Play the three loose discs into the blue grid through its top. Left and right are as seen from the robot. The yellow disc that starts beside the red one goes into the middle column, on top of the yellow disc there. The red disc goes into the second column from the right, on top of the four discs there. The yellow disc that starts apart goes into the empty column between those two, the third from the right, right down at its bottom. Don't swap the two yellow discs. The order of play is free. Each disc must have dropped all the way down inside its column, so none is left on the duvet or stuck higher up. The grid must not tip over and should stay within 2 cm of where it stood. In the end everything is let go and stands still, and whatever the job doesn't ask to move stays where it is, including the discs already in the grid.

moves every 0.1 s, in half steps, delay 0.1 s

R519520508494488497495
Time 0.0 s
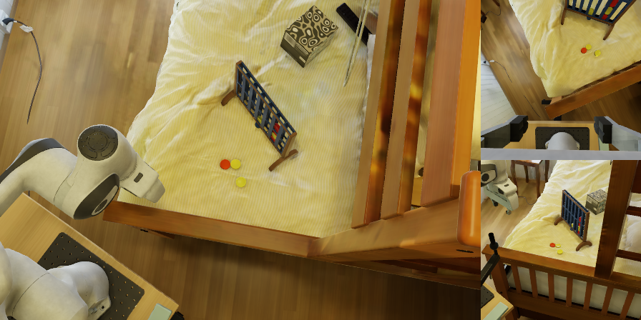C578 R433775299497600497582501442078e373685209

R541542516489478493495
R562566526481464490494
R569570529477452488500
R566562527475450487491
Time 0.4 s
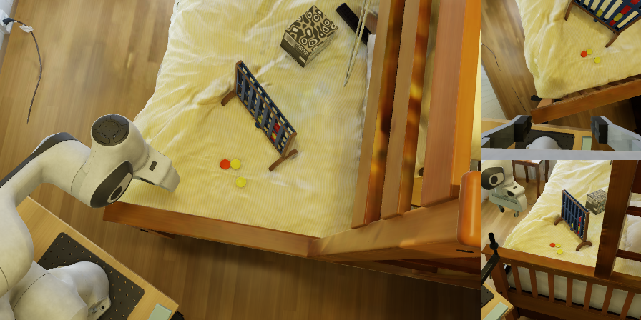C578 R444787303506599484594489467063e381681222

R560556524475450489500
R556554522475448491493
R554554521475448491500
R552554521477448492493
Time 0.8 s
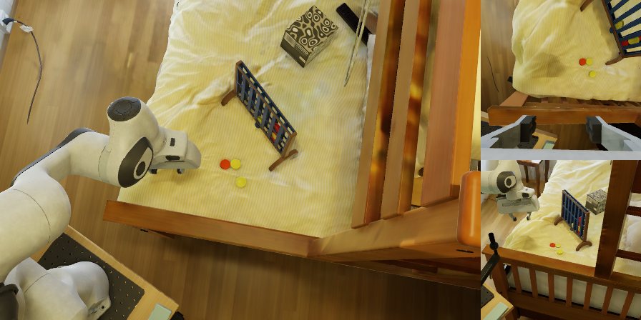C578 R455799307521593471598481508054e393680240

R552552523477448494500
R552554521476448496494
R552556523476448498500
R552558523480448498500
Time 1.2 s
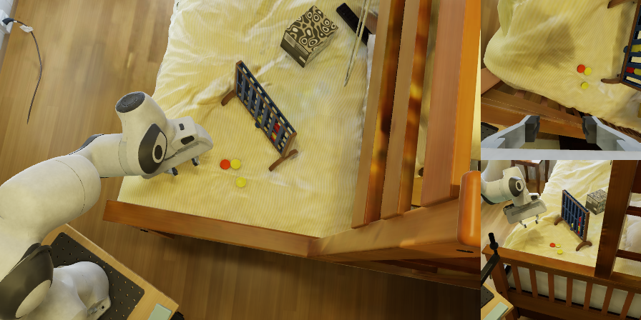C578 R465810312536587467585484549046e404684254

R554558523480446498500
R556566524482446500500
R556572528484446500500
R561584530486446503500
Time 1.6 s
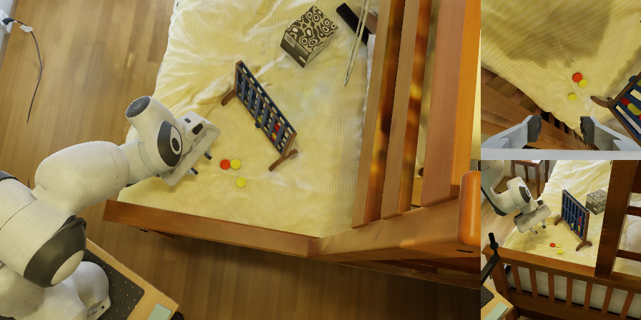C578 R474821316547583471562492578046e413691264

R565594533486446503500
R553584529492466501500
R538566524498486500500
R515526514
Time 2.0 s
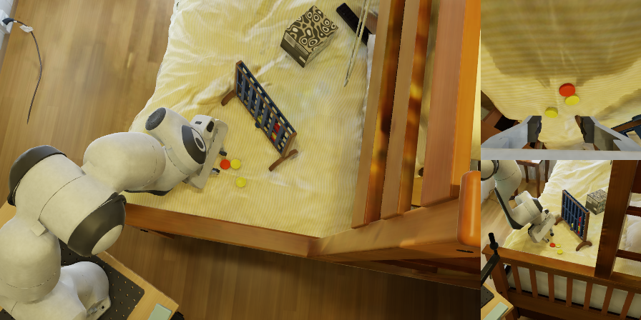C578 R486841322553582480535500594046e425703276

R506506505
hold
hold
hold
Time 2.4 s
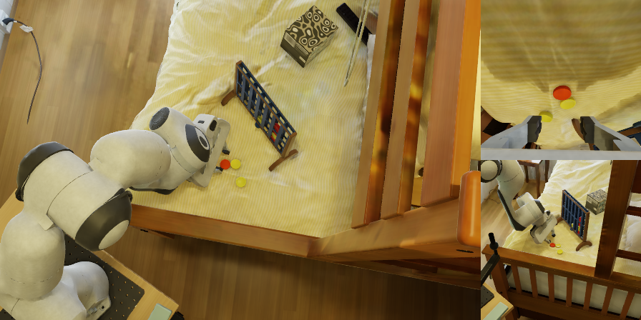C578 R487841322554582480535500594046e427706278

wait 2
R502516500497500508500
R506534501492500517500
R508550503492502517500
R508550505495502512500
R499538506497500506500
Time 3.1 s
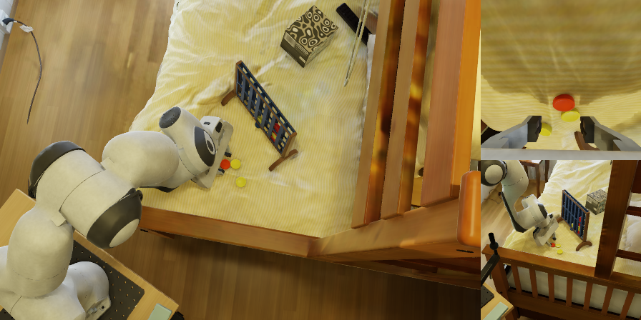C578 R488850322546586476535508594046e430710280

R500528504
R504514502500500500495
R502506500500500500495
R502502500500500500493
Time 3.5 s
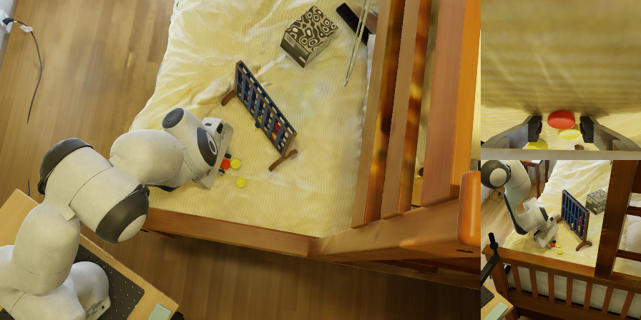C578 R488853322545586476534508594037e432713282

R500502502500500500493
R500502502500500500493
R500502502500500500493
R502502500500500500495
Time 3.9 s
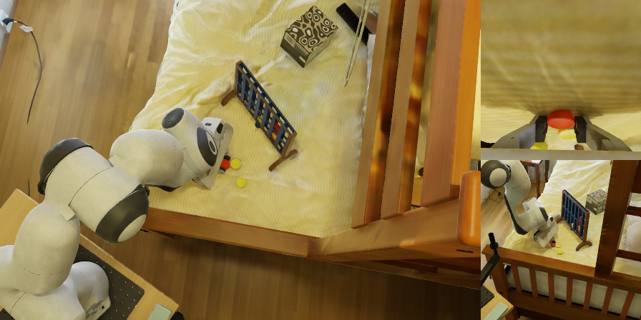C578 R488853323545586476534508594031e432713282

R502502500500500500495
R502484500504502502506
R504464502506506503500
R508436503521522506500
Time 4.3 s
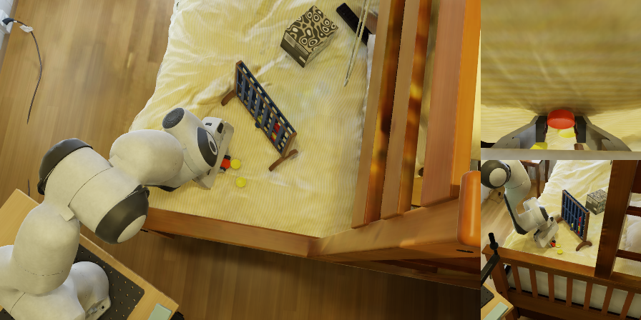C578 R489850323544587477536506593030e432710279

R508426505535534510500
R510434503541538512500
R510446501537538512500
R509454509537538510500
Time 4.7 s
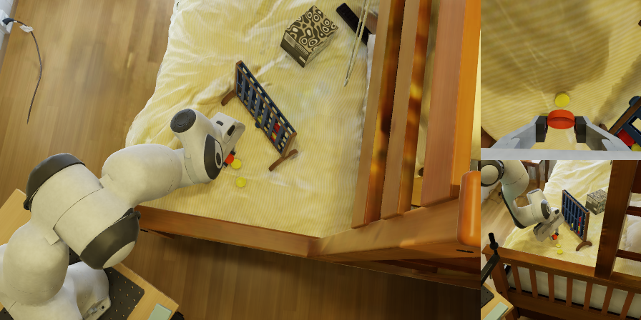C578 R491836324534594492561485578030e431702269

R511452509537540510500
R514454505537540510500
R514456505537540510500
R513458509535540508500
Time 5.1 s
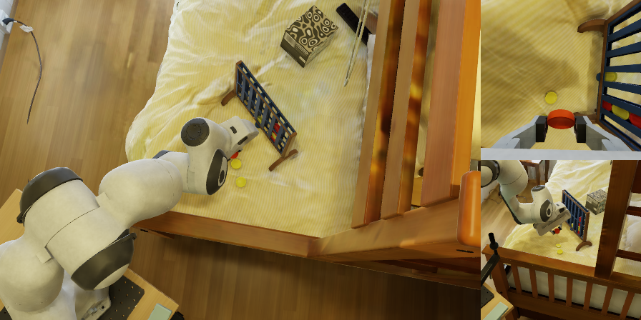C578 R495826326529595510582471548030e430698262

R513458509535540508500
R515458510536542506500
R517458510536542506500
R515460510536542506500
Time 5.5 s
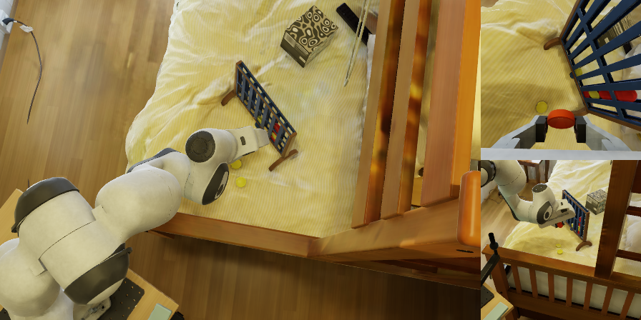C578 R499817328530592526593466511030e429695258

R519458510536542506500
R519458508534542503500
R521458512534542503500
R523458514534542501500
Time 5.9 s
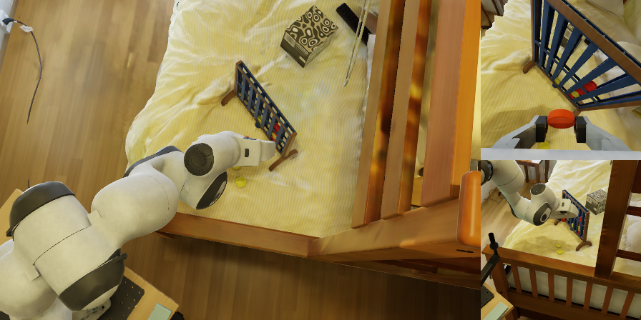C578 R503807331538584538591472471030e428694257

R525458511534542501500
R527456511534544499500
R529452515534544499500
R536448522532544497500
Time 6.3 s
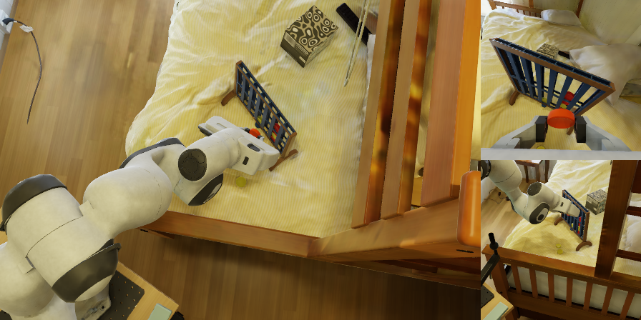C578 R509798333552573545576484437030e424694261

R544446522532542497500
R544460522524532496500
R536476520518522498500
R521492510508512499500
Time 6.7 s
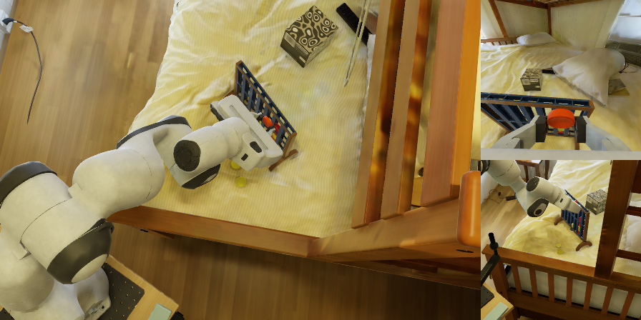C578 R517789337563564544560496420030e422695266

R508498503
hold
hold
hold
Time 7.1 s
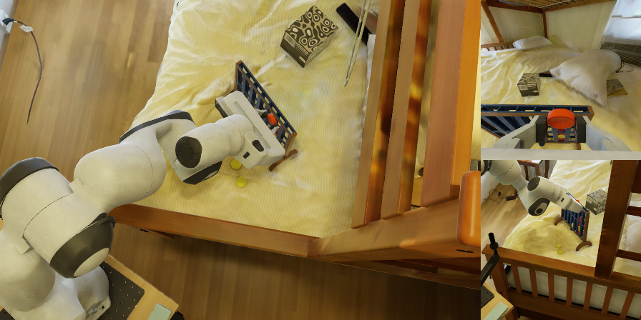C578 R518788338565563543557498418030e422696268

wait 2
R511504507
R521506514502500498500
R528510519
R524512516
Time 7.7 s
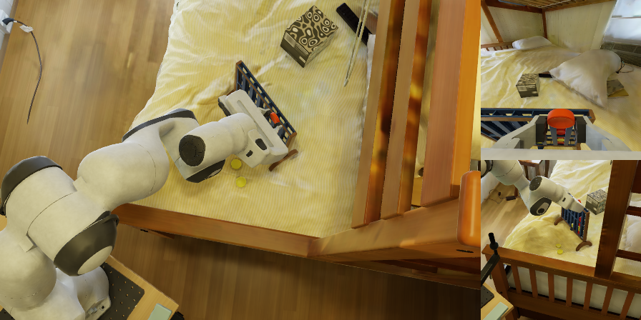C578 R522789340565562543557498418030e424698269

R521512514502498498500
R517510512
R513510507
R508508505
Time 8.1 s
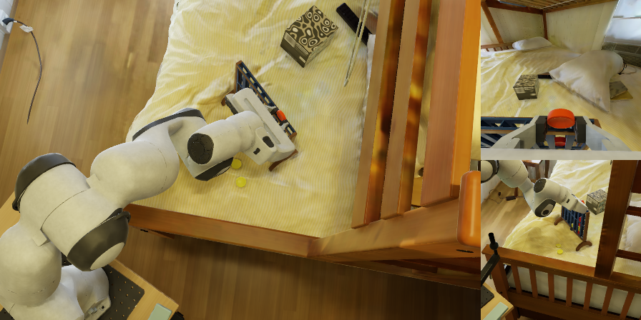C578 R525791342566561544557498418030e427701271

R501508506
R502512502
R502514502
R502512502
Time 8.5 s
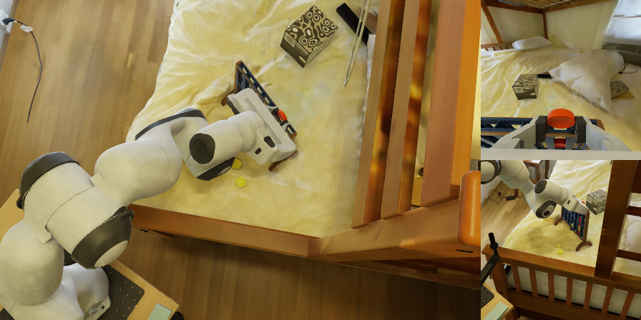C578 R526793342565561544557498418030e428702272

R500510502
R500504502
hold
hold
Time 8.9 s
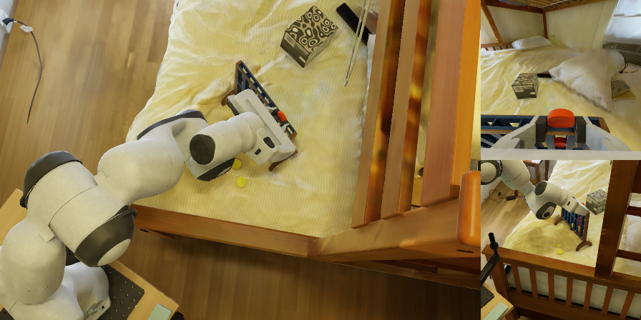C578 R525795342565561544557498418030e429703272

hold
R500500500500500500516
R500500500500500500516
R500500500500500500511
hold
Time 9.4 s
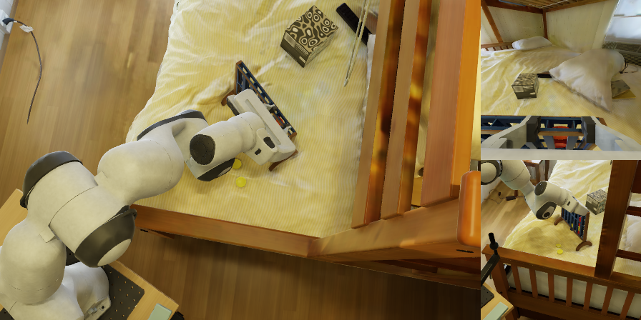C578 R526795342565561544557498418047e429703272

hold
hold
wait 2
R491488493
R481474486
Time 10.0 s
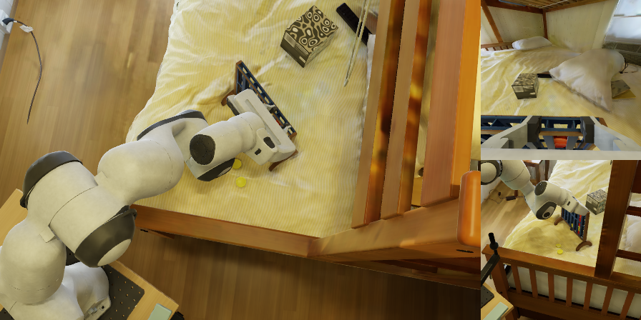C578 R525794342566561545557498418046e428701271

R459478472486486503500
R443492464471474505500
R444512458463466506500
R449522465459462504500
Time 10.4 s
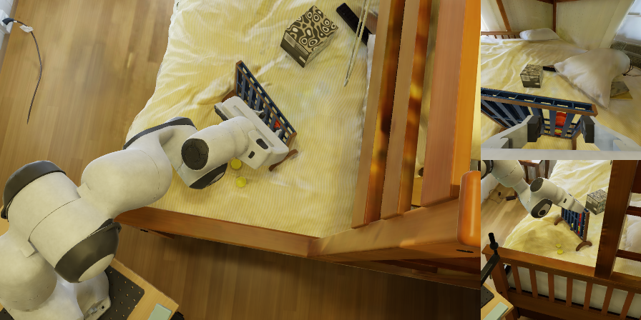C578 R515792336557570543571486431046e424695265

R457534472459460504500
R460532476459460504500
R466532477457460504500
R470534479457462504500
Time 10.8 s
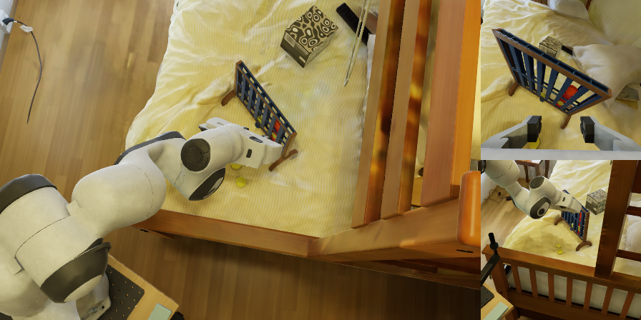C578 R508799331544582536586472458046e422692259

R473536485460462502500
R477536486458460502500
R481536486458460500500
R481536488458462500500
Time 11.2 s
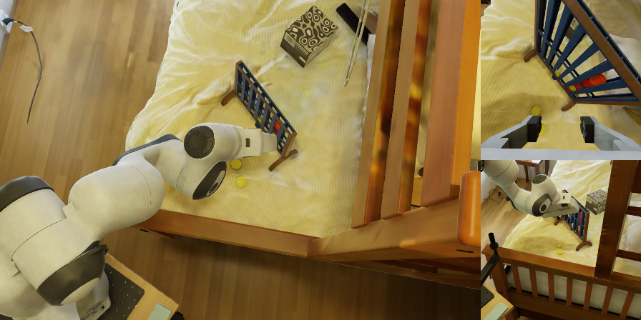C578 R502808327534593517594466501046e421691259

R483540488458462500500
R485540488458462500500
R489540491458462500500
R487542489456462498500
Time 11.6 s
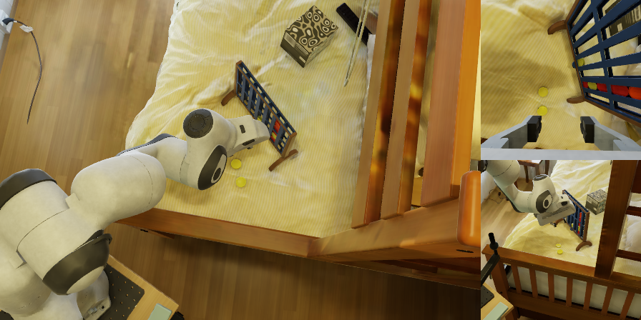C578 R498815325531595500589471535046e422693263

R489544491456462498500
R491544493458462498500
R495548493458462498500
R496550496456462498500
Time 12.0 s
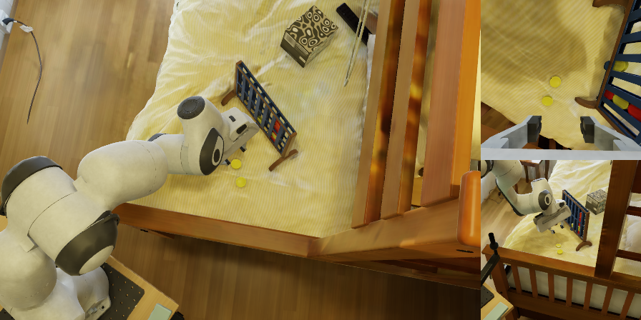C578 R495826322537590477571489570046e424699271

R498560498454464497500
R502566502456464496500
R508564505470476497500
R511558507484488498500
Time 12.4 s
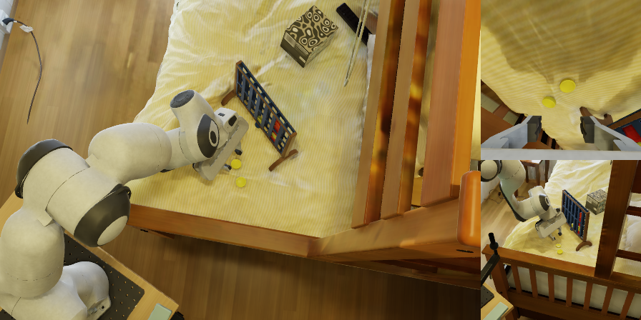C578 R494840322546580461552511585046e426707281

R514526505494494499500
R506506503
R498494500
R498496498
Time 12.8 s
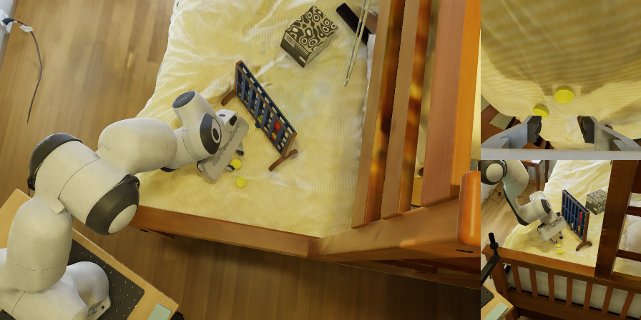C578 R496844323547579461550513586046e428712285

hold
hold
hold
R500512500496500498500
R500526502493500493500
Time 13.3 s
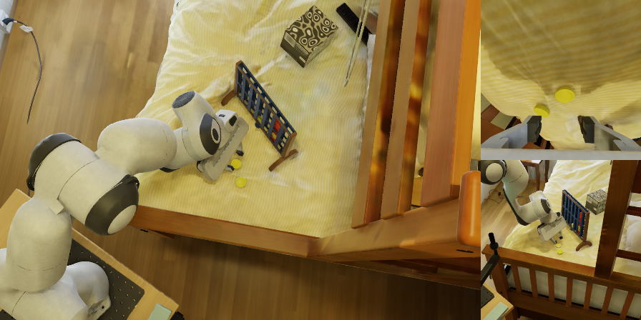C578 R496844322547579460549514586046e427713286

R500540502493500493500
R500544504496498496500
R504530500
R504524500
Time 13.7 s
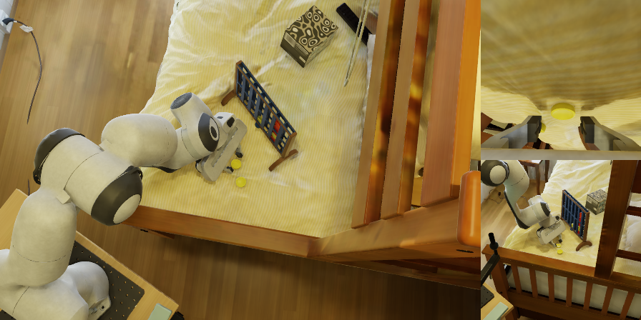C578 R496851323550576458549515586046e428718289

R502512502500500500495
R500504502500500500495
R500500500
R500500500
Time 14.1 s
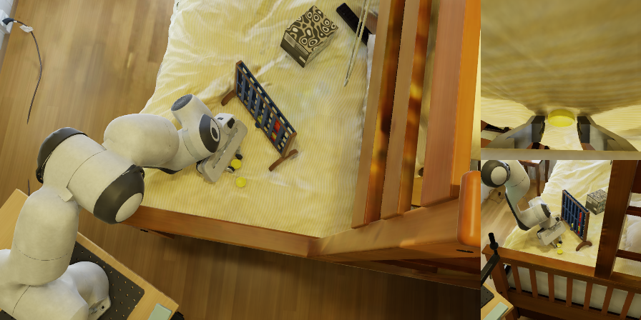C578 R496853323550576458549515586038e428719290

hold
hold
R500500500500500500495
R500500500500500500495
R500500500500500500493
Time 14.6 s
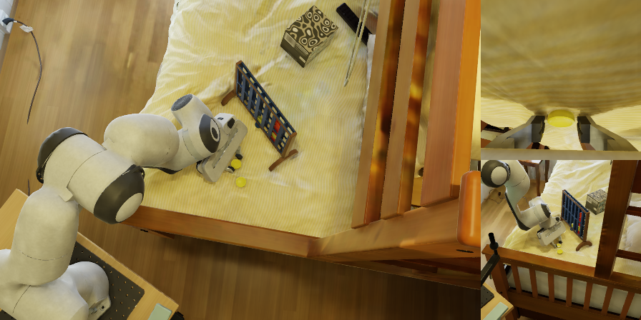C578 R496853323550576458549515586031e428719290

R500500500500500500493
R500500500500500500495
R500500500500500500493
R500500500500500500495
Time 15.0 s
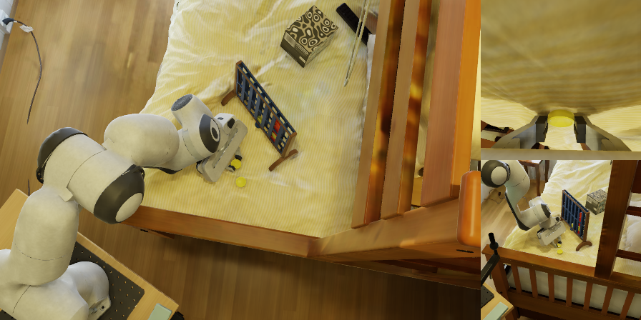C578 R496853323550576458549515586030e428719290

R500500500500500500495
R496480498504502500506
R492462497508506503500
R490440499525518507500
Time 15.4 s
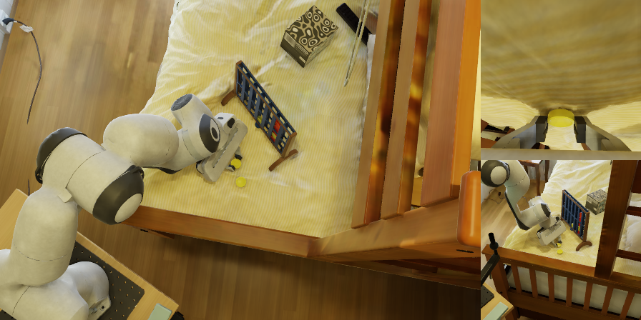C578 R496849323549577459551512585030e428716287

R490434503539530512500
R493438505545534514500
R495448510543534514500
R494456518541536512500
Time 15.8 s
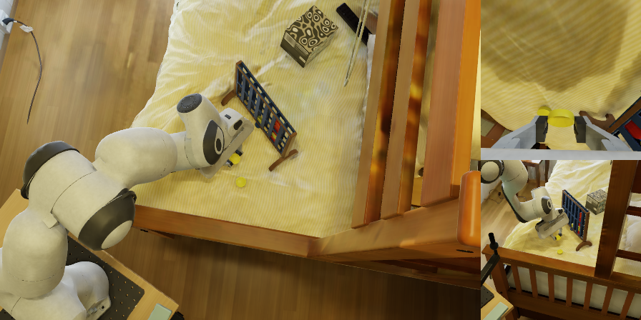C578 R495836325535591476570492571030e428705276

R494458516539538510500
R498456516539538510500
R498458518541538510500
R500460518539538510500
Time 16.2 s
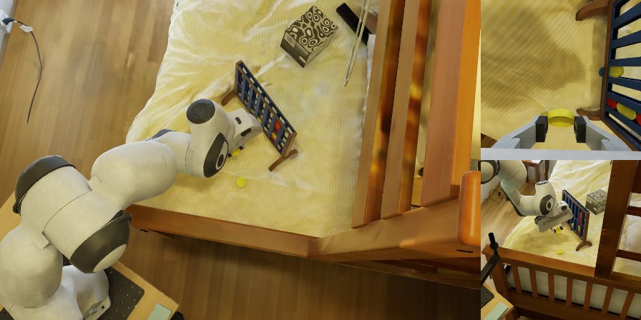C578 R495828328526596493586480547030e428700269

R500462518537540508500
R502460520538540506500
R504460522538540506500
R504462520538542506500
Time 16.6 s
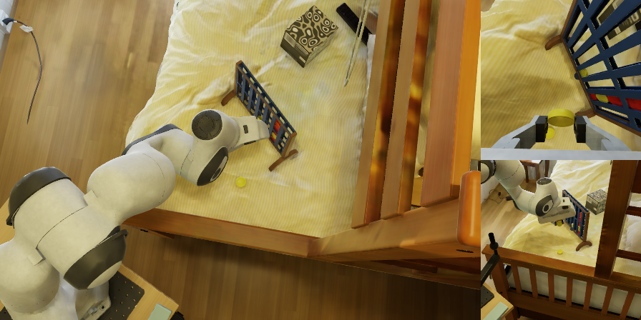C578 R497818333523596517597476507030e427696263

R506462523536542504500
R506460525536542500500
R506460525536544500500
R510460525534544497500
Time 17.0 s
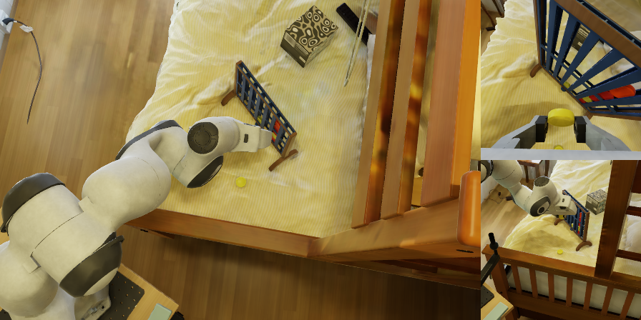C578 R499809338530589534593480469030e425694261

R511458527535542495500
R515456532535542491500
R517456530533544491500
R525454537533544489500
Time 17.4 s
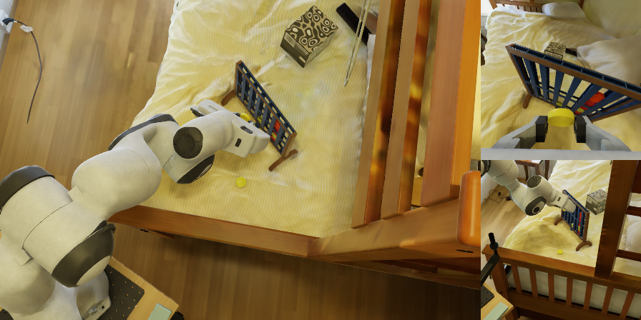C578 R502800344545579543579488440030e421694265

R530450545533542487500
R535462536525532488500
R533474527517522490500
R521488512509512495500
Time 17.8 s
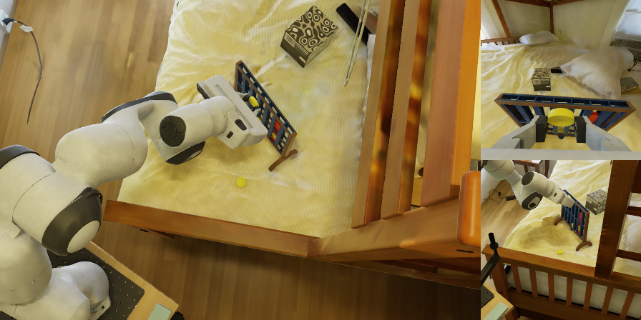C578 R508790352564563544558498419030e415698276

R508500503
R498504498
hold
hold
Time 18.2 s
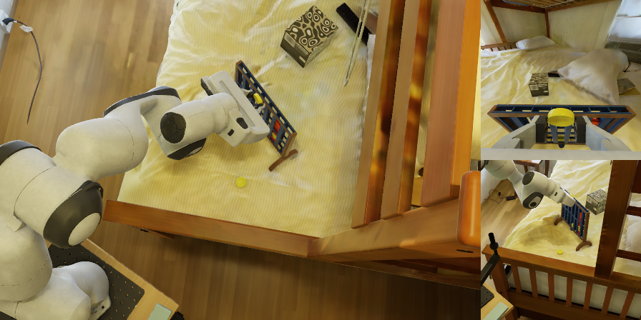C578 R510790352565562544557498418030e415699278

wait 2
R507500507498498502500
R517502514
R523502516
R523508514500498500500
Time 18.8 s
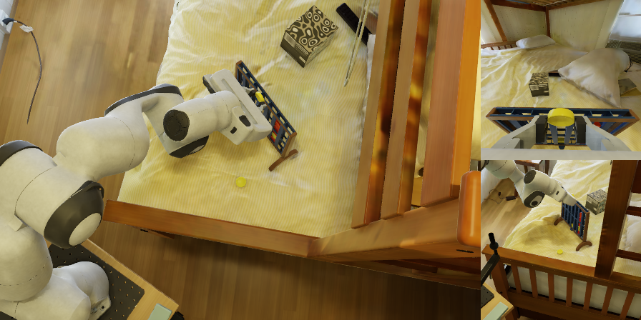C578 R512790354564563543557498418030e416700278

R517510514
R517506512500498502500
R511506509
R505508507
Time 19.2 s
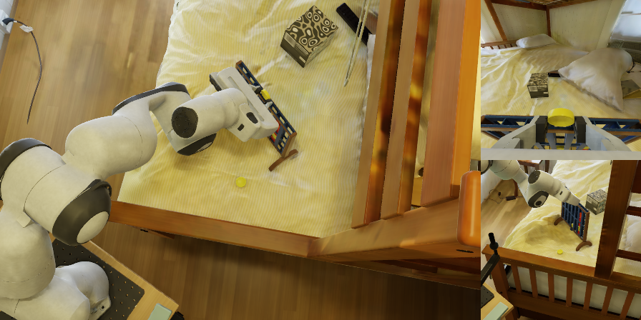C578 R515791356563564544558498419030e418702280

R502512504
R502514502
R502514502
R502514500
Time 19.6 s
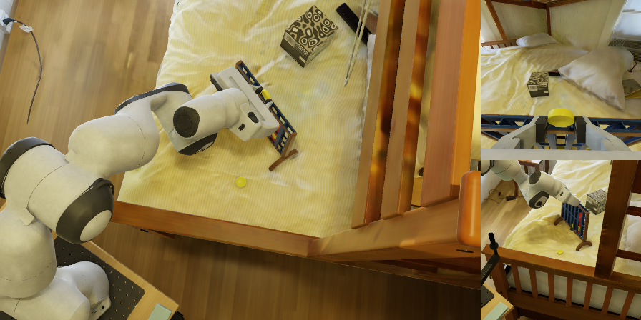C578 R515793356563564544558498419030e419703280

R502514502
R502508502
R500508502
R500508502
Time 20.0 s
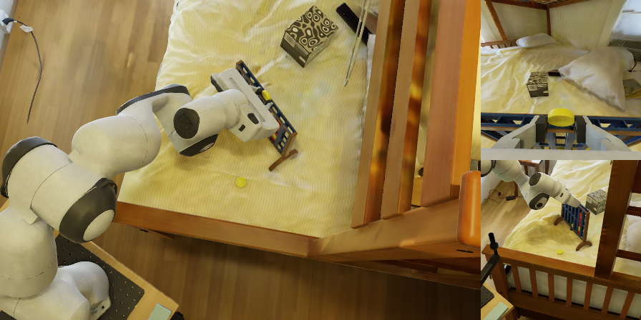C578 R515794356563564544558498419030e420703280

R500508502
R500508502
R500508502
R500508502
R500508500
R498502500
R496496500
R490482495
R483476488
R479484484
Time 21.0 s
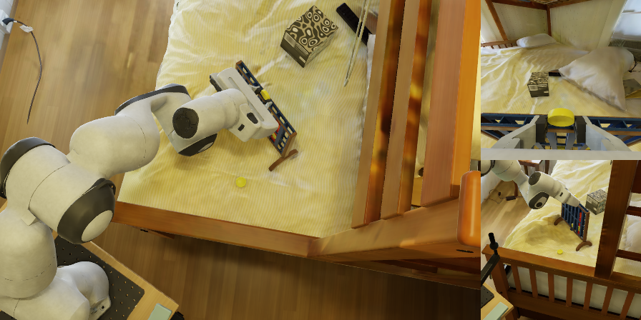C578 R513792356563564544559499419030e419702280

R483490486
R489496489
R491494491
R489492491
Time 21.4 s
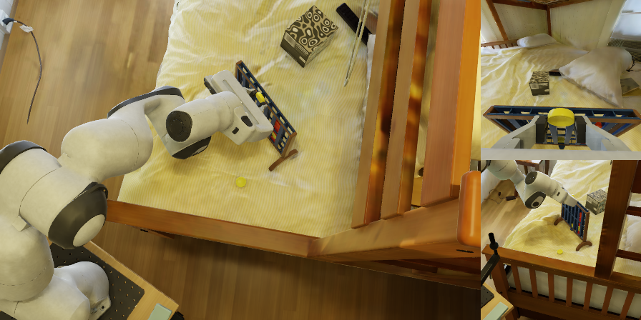C578 R511791354563564544559499419030e417700278

R487492491
R491496491
R496498496
hold
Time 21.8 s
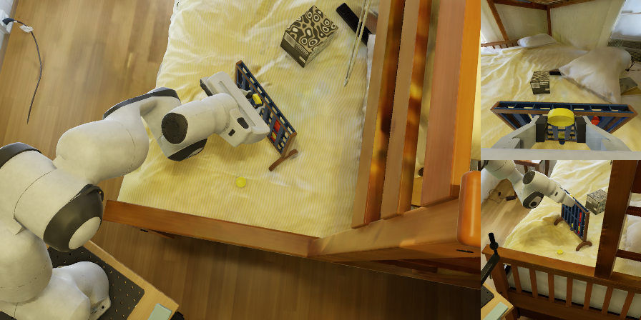C578 R509790352563564544559499419030e415698277

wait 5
R509498507
R519500514
R524504516
R523508514502498500500
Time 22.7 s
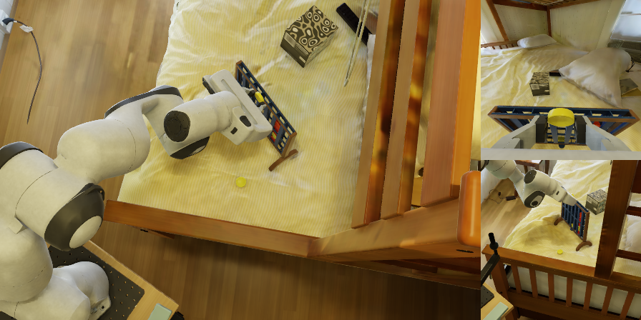C578 R512790354563564544558498419030e416699277

R519508512
R519506512
R511506511
R503510508
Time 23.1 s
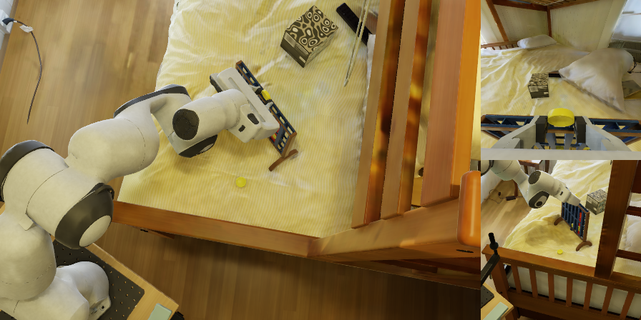C578 R515791356563564545559499419030e419701278

R502512502
R502514500
R502514502
R500514502
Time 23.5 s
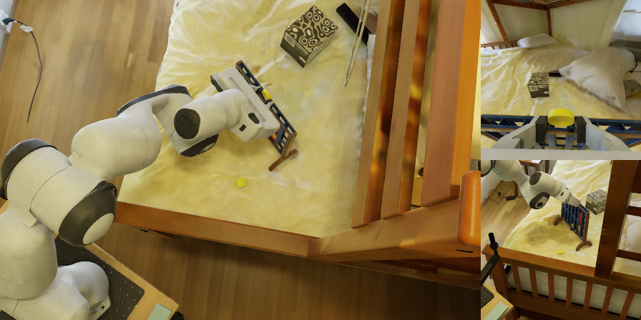C578 R515793356563564545559499419030e420702279

R500514502
R502508502
R502504502
hold
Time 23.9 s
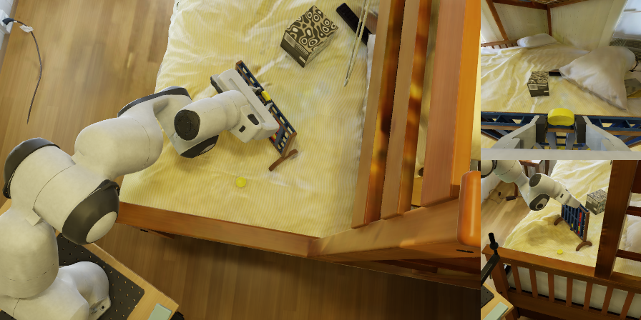C578 R515795356563564545559499419030e421703280

hold
hold
hold
hold
hold
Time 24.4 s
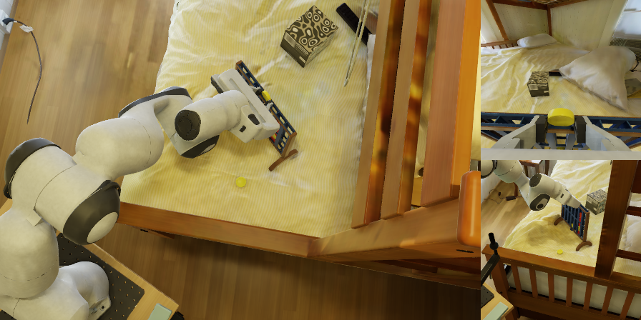C578 R515795357562564545559499419030e421704280

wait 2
R500500500500500498516
R500500500500500498516
R500500500500500500511
hold
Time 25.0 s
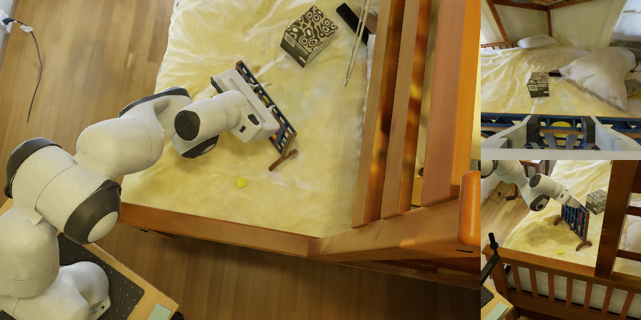C578 R515795357563563545559499419047e421704280

hold
hold
hold
hold
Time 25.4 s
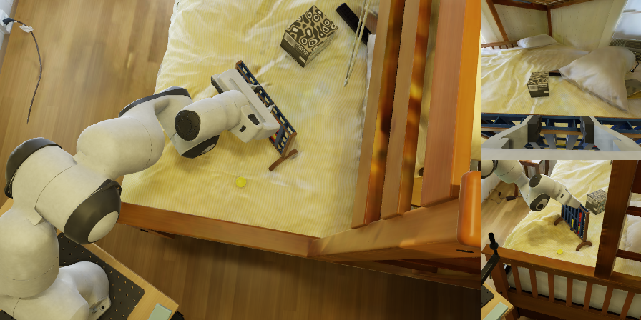C578 R515795357563563545559499419045e421703280

R489486491
R479472484
R458480460489494511500
R446498438478488522500
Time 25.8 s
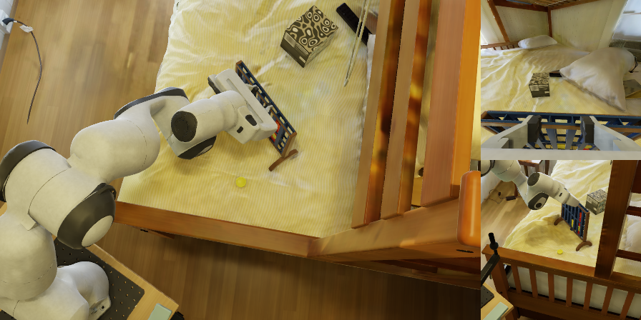C578 R511792353560566545561499421045e419699275

R453520423467482529500
R467530422465478531500
R481546432461478530500
R484544440461476528500
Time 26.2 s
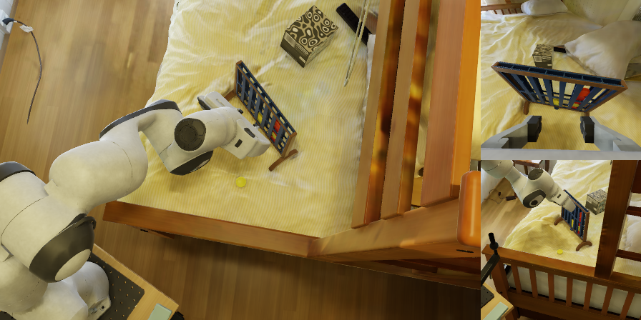C578 R503798337537587532573494432045e415691265

R485544450459474526500
R491542453460474522500
R497546451458474520500
R494552455456474518500
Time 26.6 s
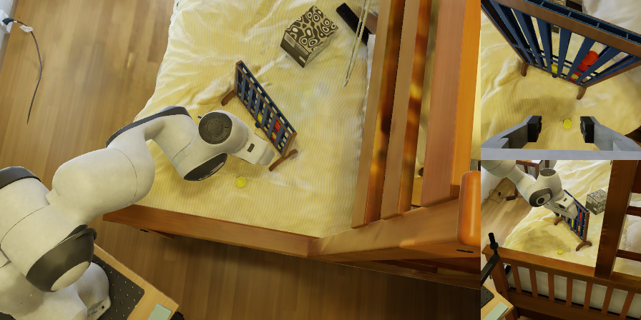C578 R500808326516598508586490451045e417692264

R498552460454476516500
R498552460455476512500
R500558460453476509500
R500562460451478509500
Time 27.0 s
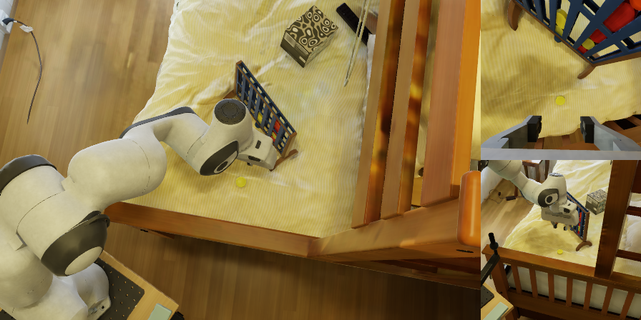C578 R498820316507597476595486472045e421698272

R504574464449480507500
R505582468449480505500
R504578480468488503500
R503564494486496501500
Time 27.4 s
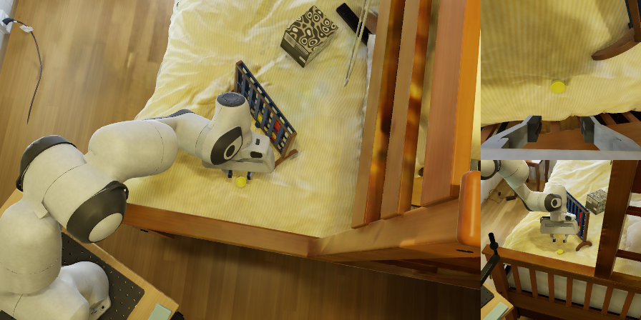C578 R498837309508584446598485490045e425708283

R504526498
R502506500
R502496504
hold
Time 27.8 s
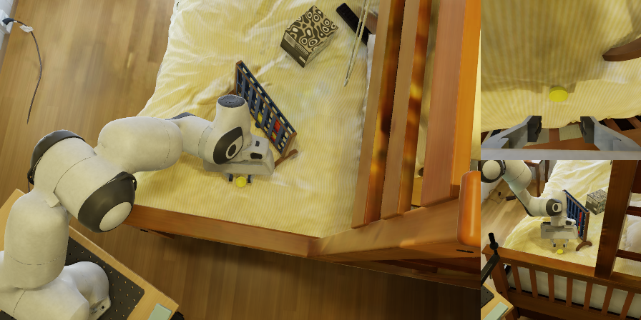C578 R499840308508583445598484491045e426713286

hold
hold
R500516502505498507500
R502532502511498513500
R506542499511500511500
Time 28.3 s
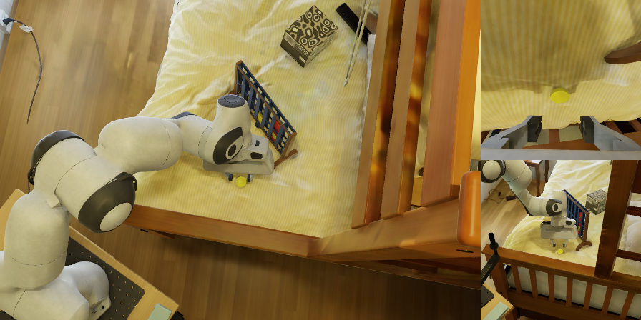C578 R498842309505585448599489492045e428714286

R506540499507500509500
R500528504
R497520506
R502514502
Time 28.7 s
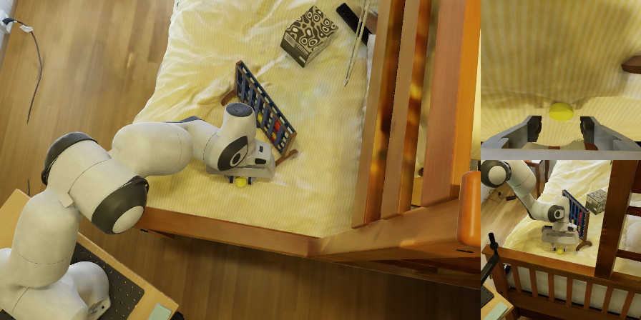C578 R499849308501587450599493492045e431717286

R502512500
R502506500502502500495
R502502502502502500495
R500502502502500500493
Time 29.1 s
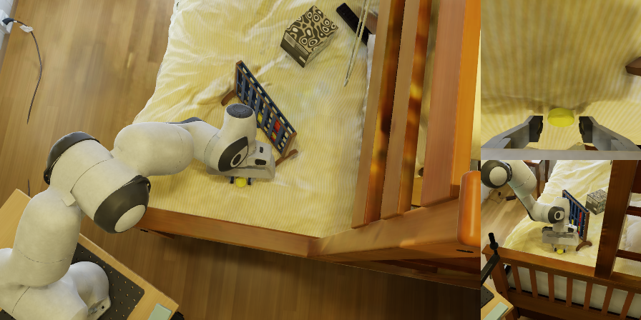C578 R499850308501587451599494491040e432718286

R500502502500500500493
R500502500500500500495
R500500500500500498493
R500500500500500498493
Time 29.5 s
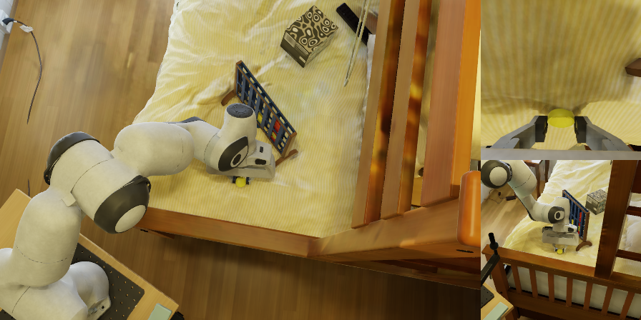C578 R499850309501587451599494491030e432718286

R500502498500500500493
R500502498500500500495
R500500498500500500495
R500480502504502498506
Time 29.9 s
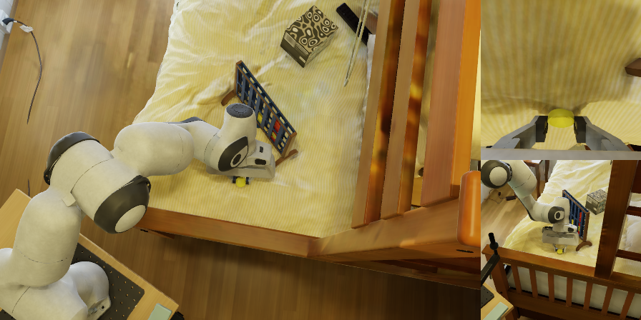C578 R499850308501587451599493491030e432717286

R502458504506502499500
R502424516527512493500
R504406524543522488500
R503410528552524485500
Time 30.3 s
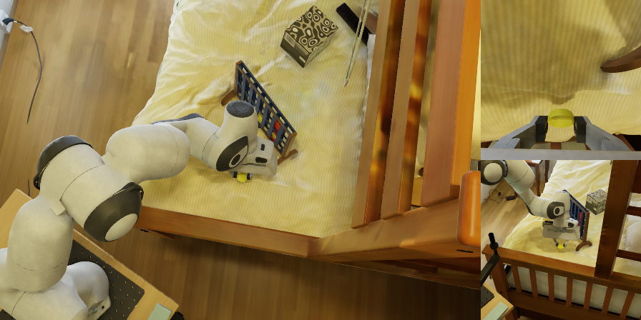C578 R501836313503594467598490481030e429709279

R501428530548526487500
R504446539546526484500
R506444539546526482500
R506442537546528478500
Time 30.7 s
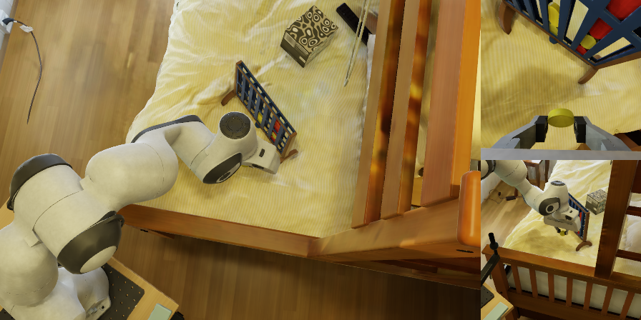C578 R503821321512599500590489458030e424697268

R506444537544528478500
R508448539543528476500
R512446541541528476500
R514444544541526474500
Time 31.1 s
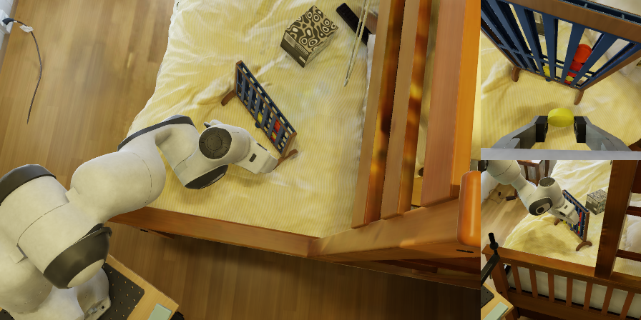C578 R505808329532591526577491437030e421694264

R518442546541526472500
R525438551539526470500
R531438557537526468500
R533452553527520474500
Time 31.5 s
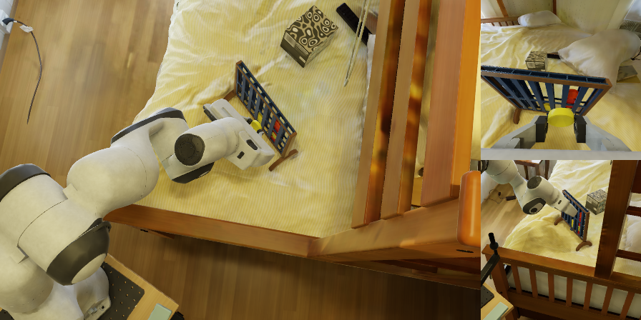C578 R510794341557570542562497421030e421695267

R534468540518514484500
R525484515507506493500
R510494503
R498504496
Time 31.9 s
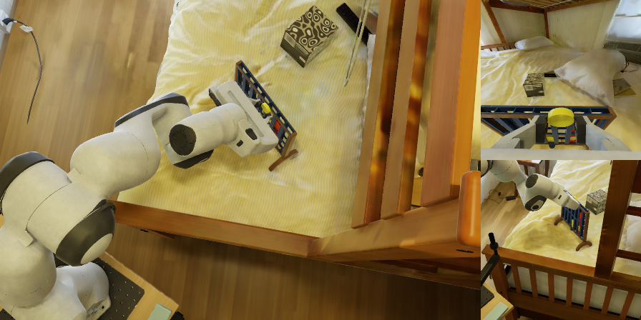C578 R514790346564563544557499418030e421698272

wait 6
R508502505
R517502512502502498500
R523502516
R523504516
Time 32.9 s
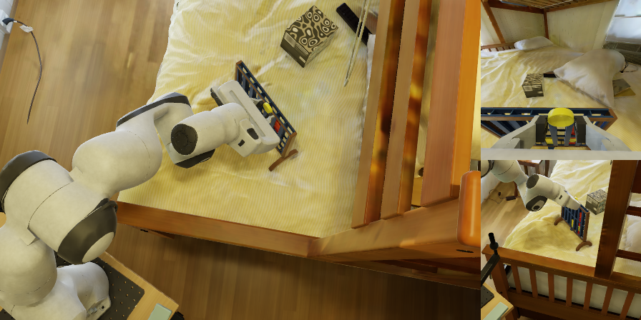C578 R517790347565562544557499418030e422699273

R517506512500502498500
R517506512
R509506509
R506506505
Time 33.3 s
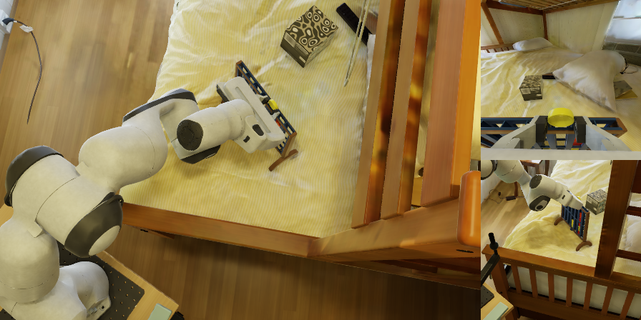C578 R520791350566561544556498417030e423701275

R504508500
R502514500
R502514500
R502514500
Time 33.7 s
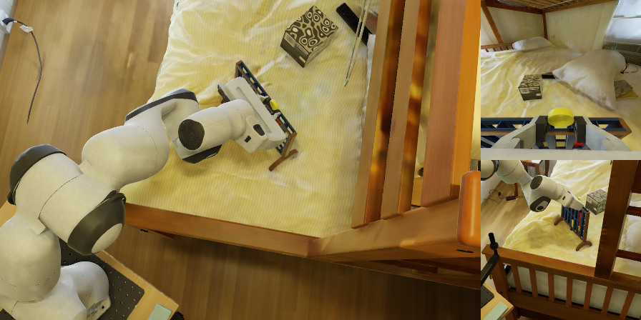C578 R520793349566561543556498417030e424703276

R502512502
R502508502
hold
hold
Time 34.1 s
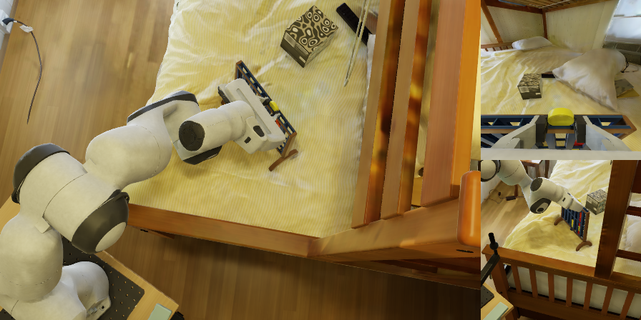C578 R520795349566561543556498417030e425704277

hold
R500500500502500500516
R500500500502500500516
R500500500500500500511
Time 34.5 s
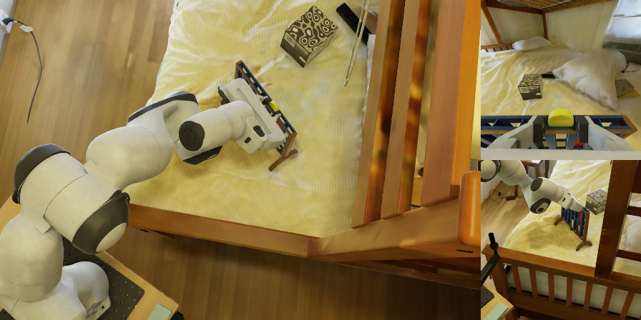C578 R520794349566561544556499417041e425704277

hold
hold
hold
hold
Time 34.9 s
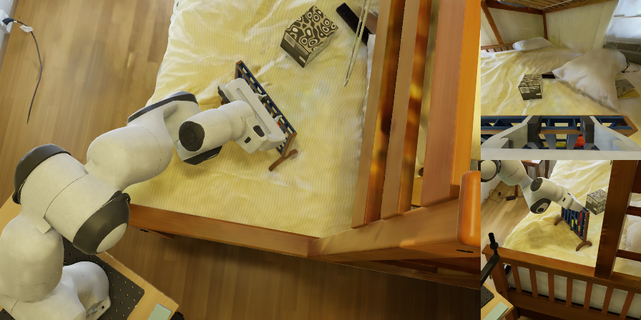C578 R520794349566561544556499417046e426703276

hold
R492488495
R485474488
R462458474500500500525
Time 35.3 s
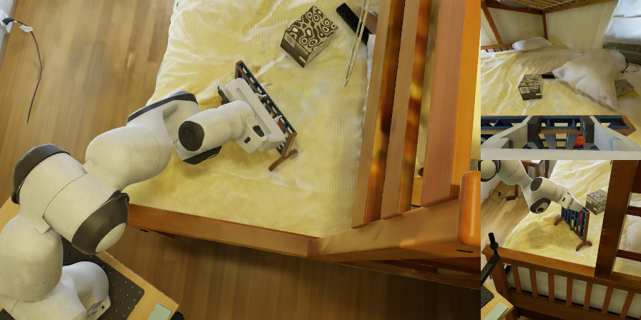C578 R519792349567560544556499417046e423701275

R447452463500498500525
R436460455500500500520
R436468454500500500505
R447482463500500500505
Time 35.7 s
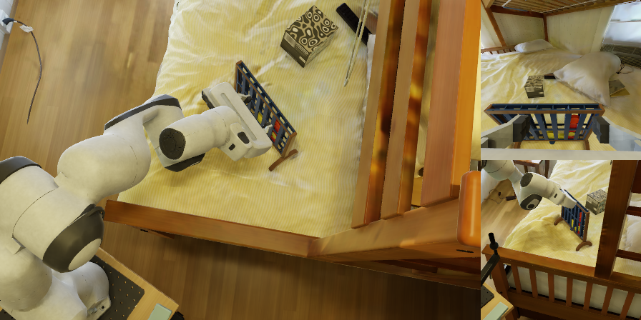C578 R508784341566561544556499417076e416693268

R461488472
R483496484
R494498497
hold
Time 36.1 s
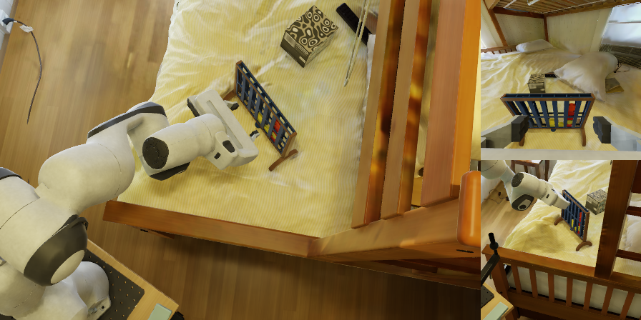C578 R503782337566561544556499417076e412690264

hold
hold
hold
hold
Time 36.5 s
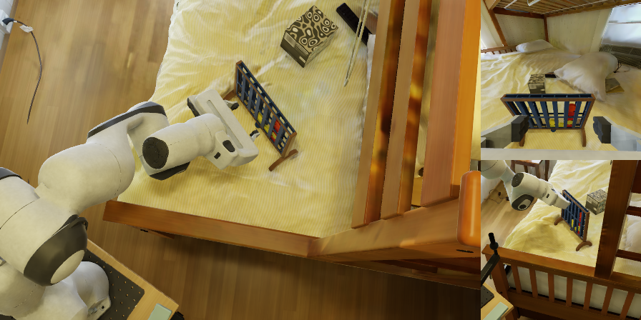C578 R503782337566560544556499417076e412690264

hold
hold
hold
hold
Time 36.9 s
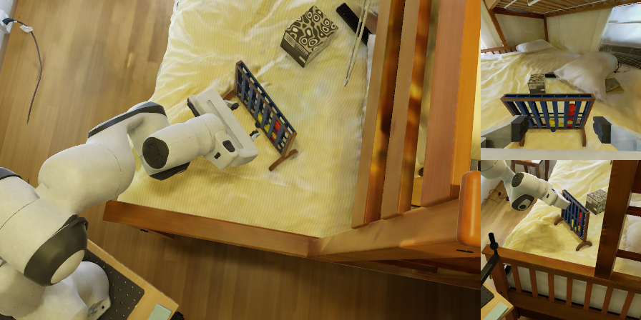C578 R503782337566560544556499417076e412690264

hold
hold
hold
hold
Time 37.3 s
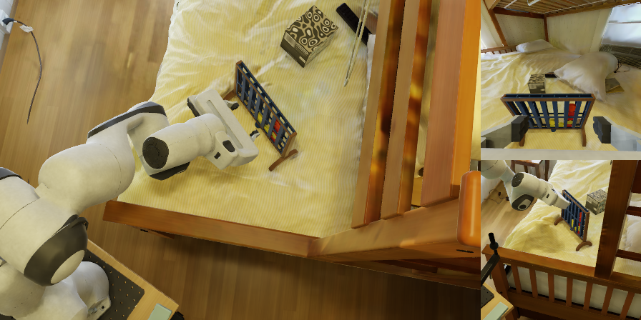C578 R503782337566561544556499417076e412690264

done
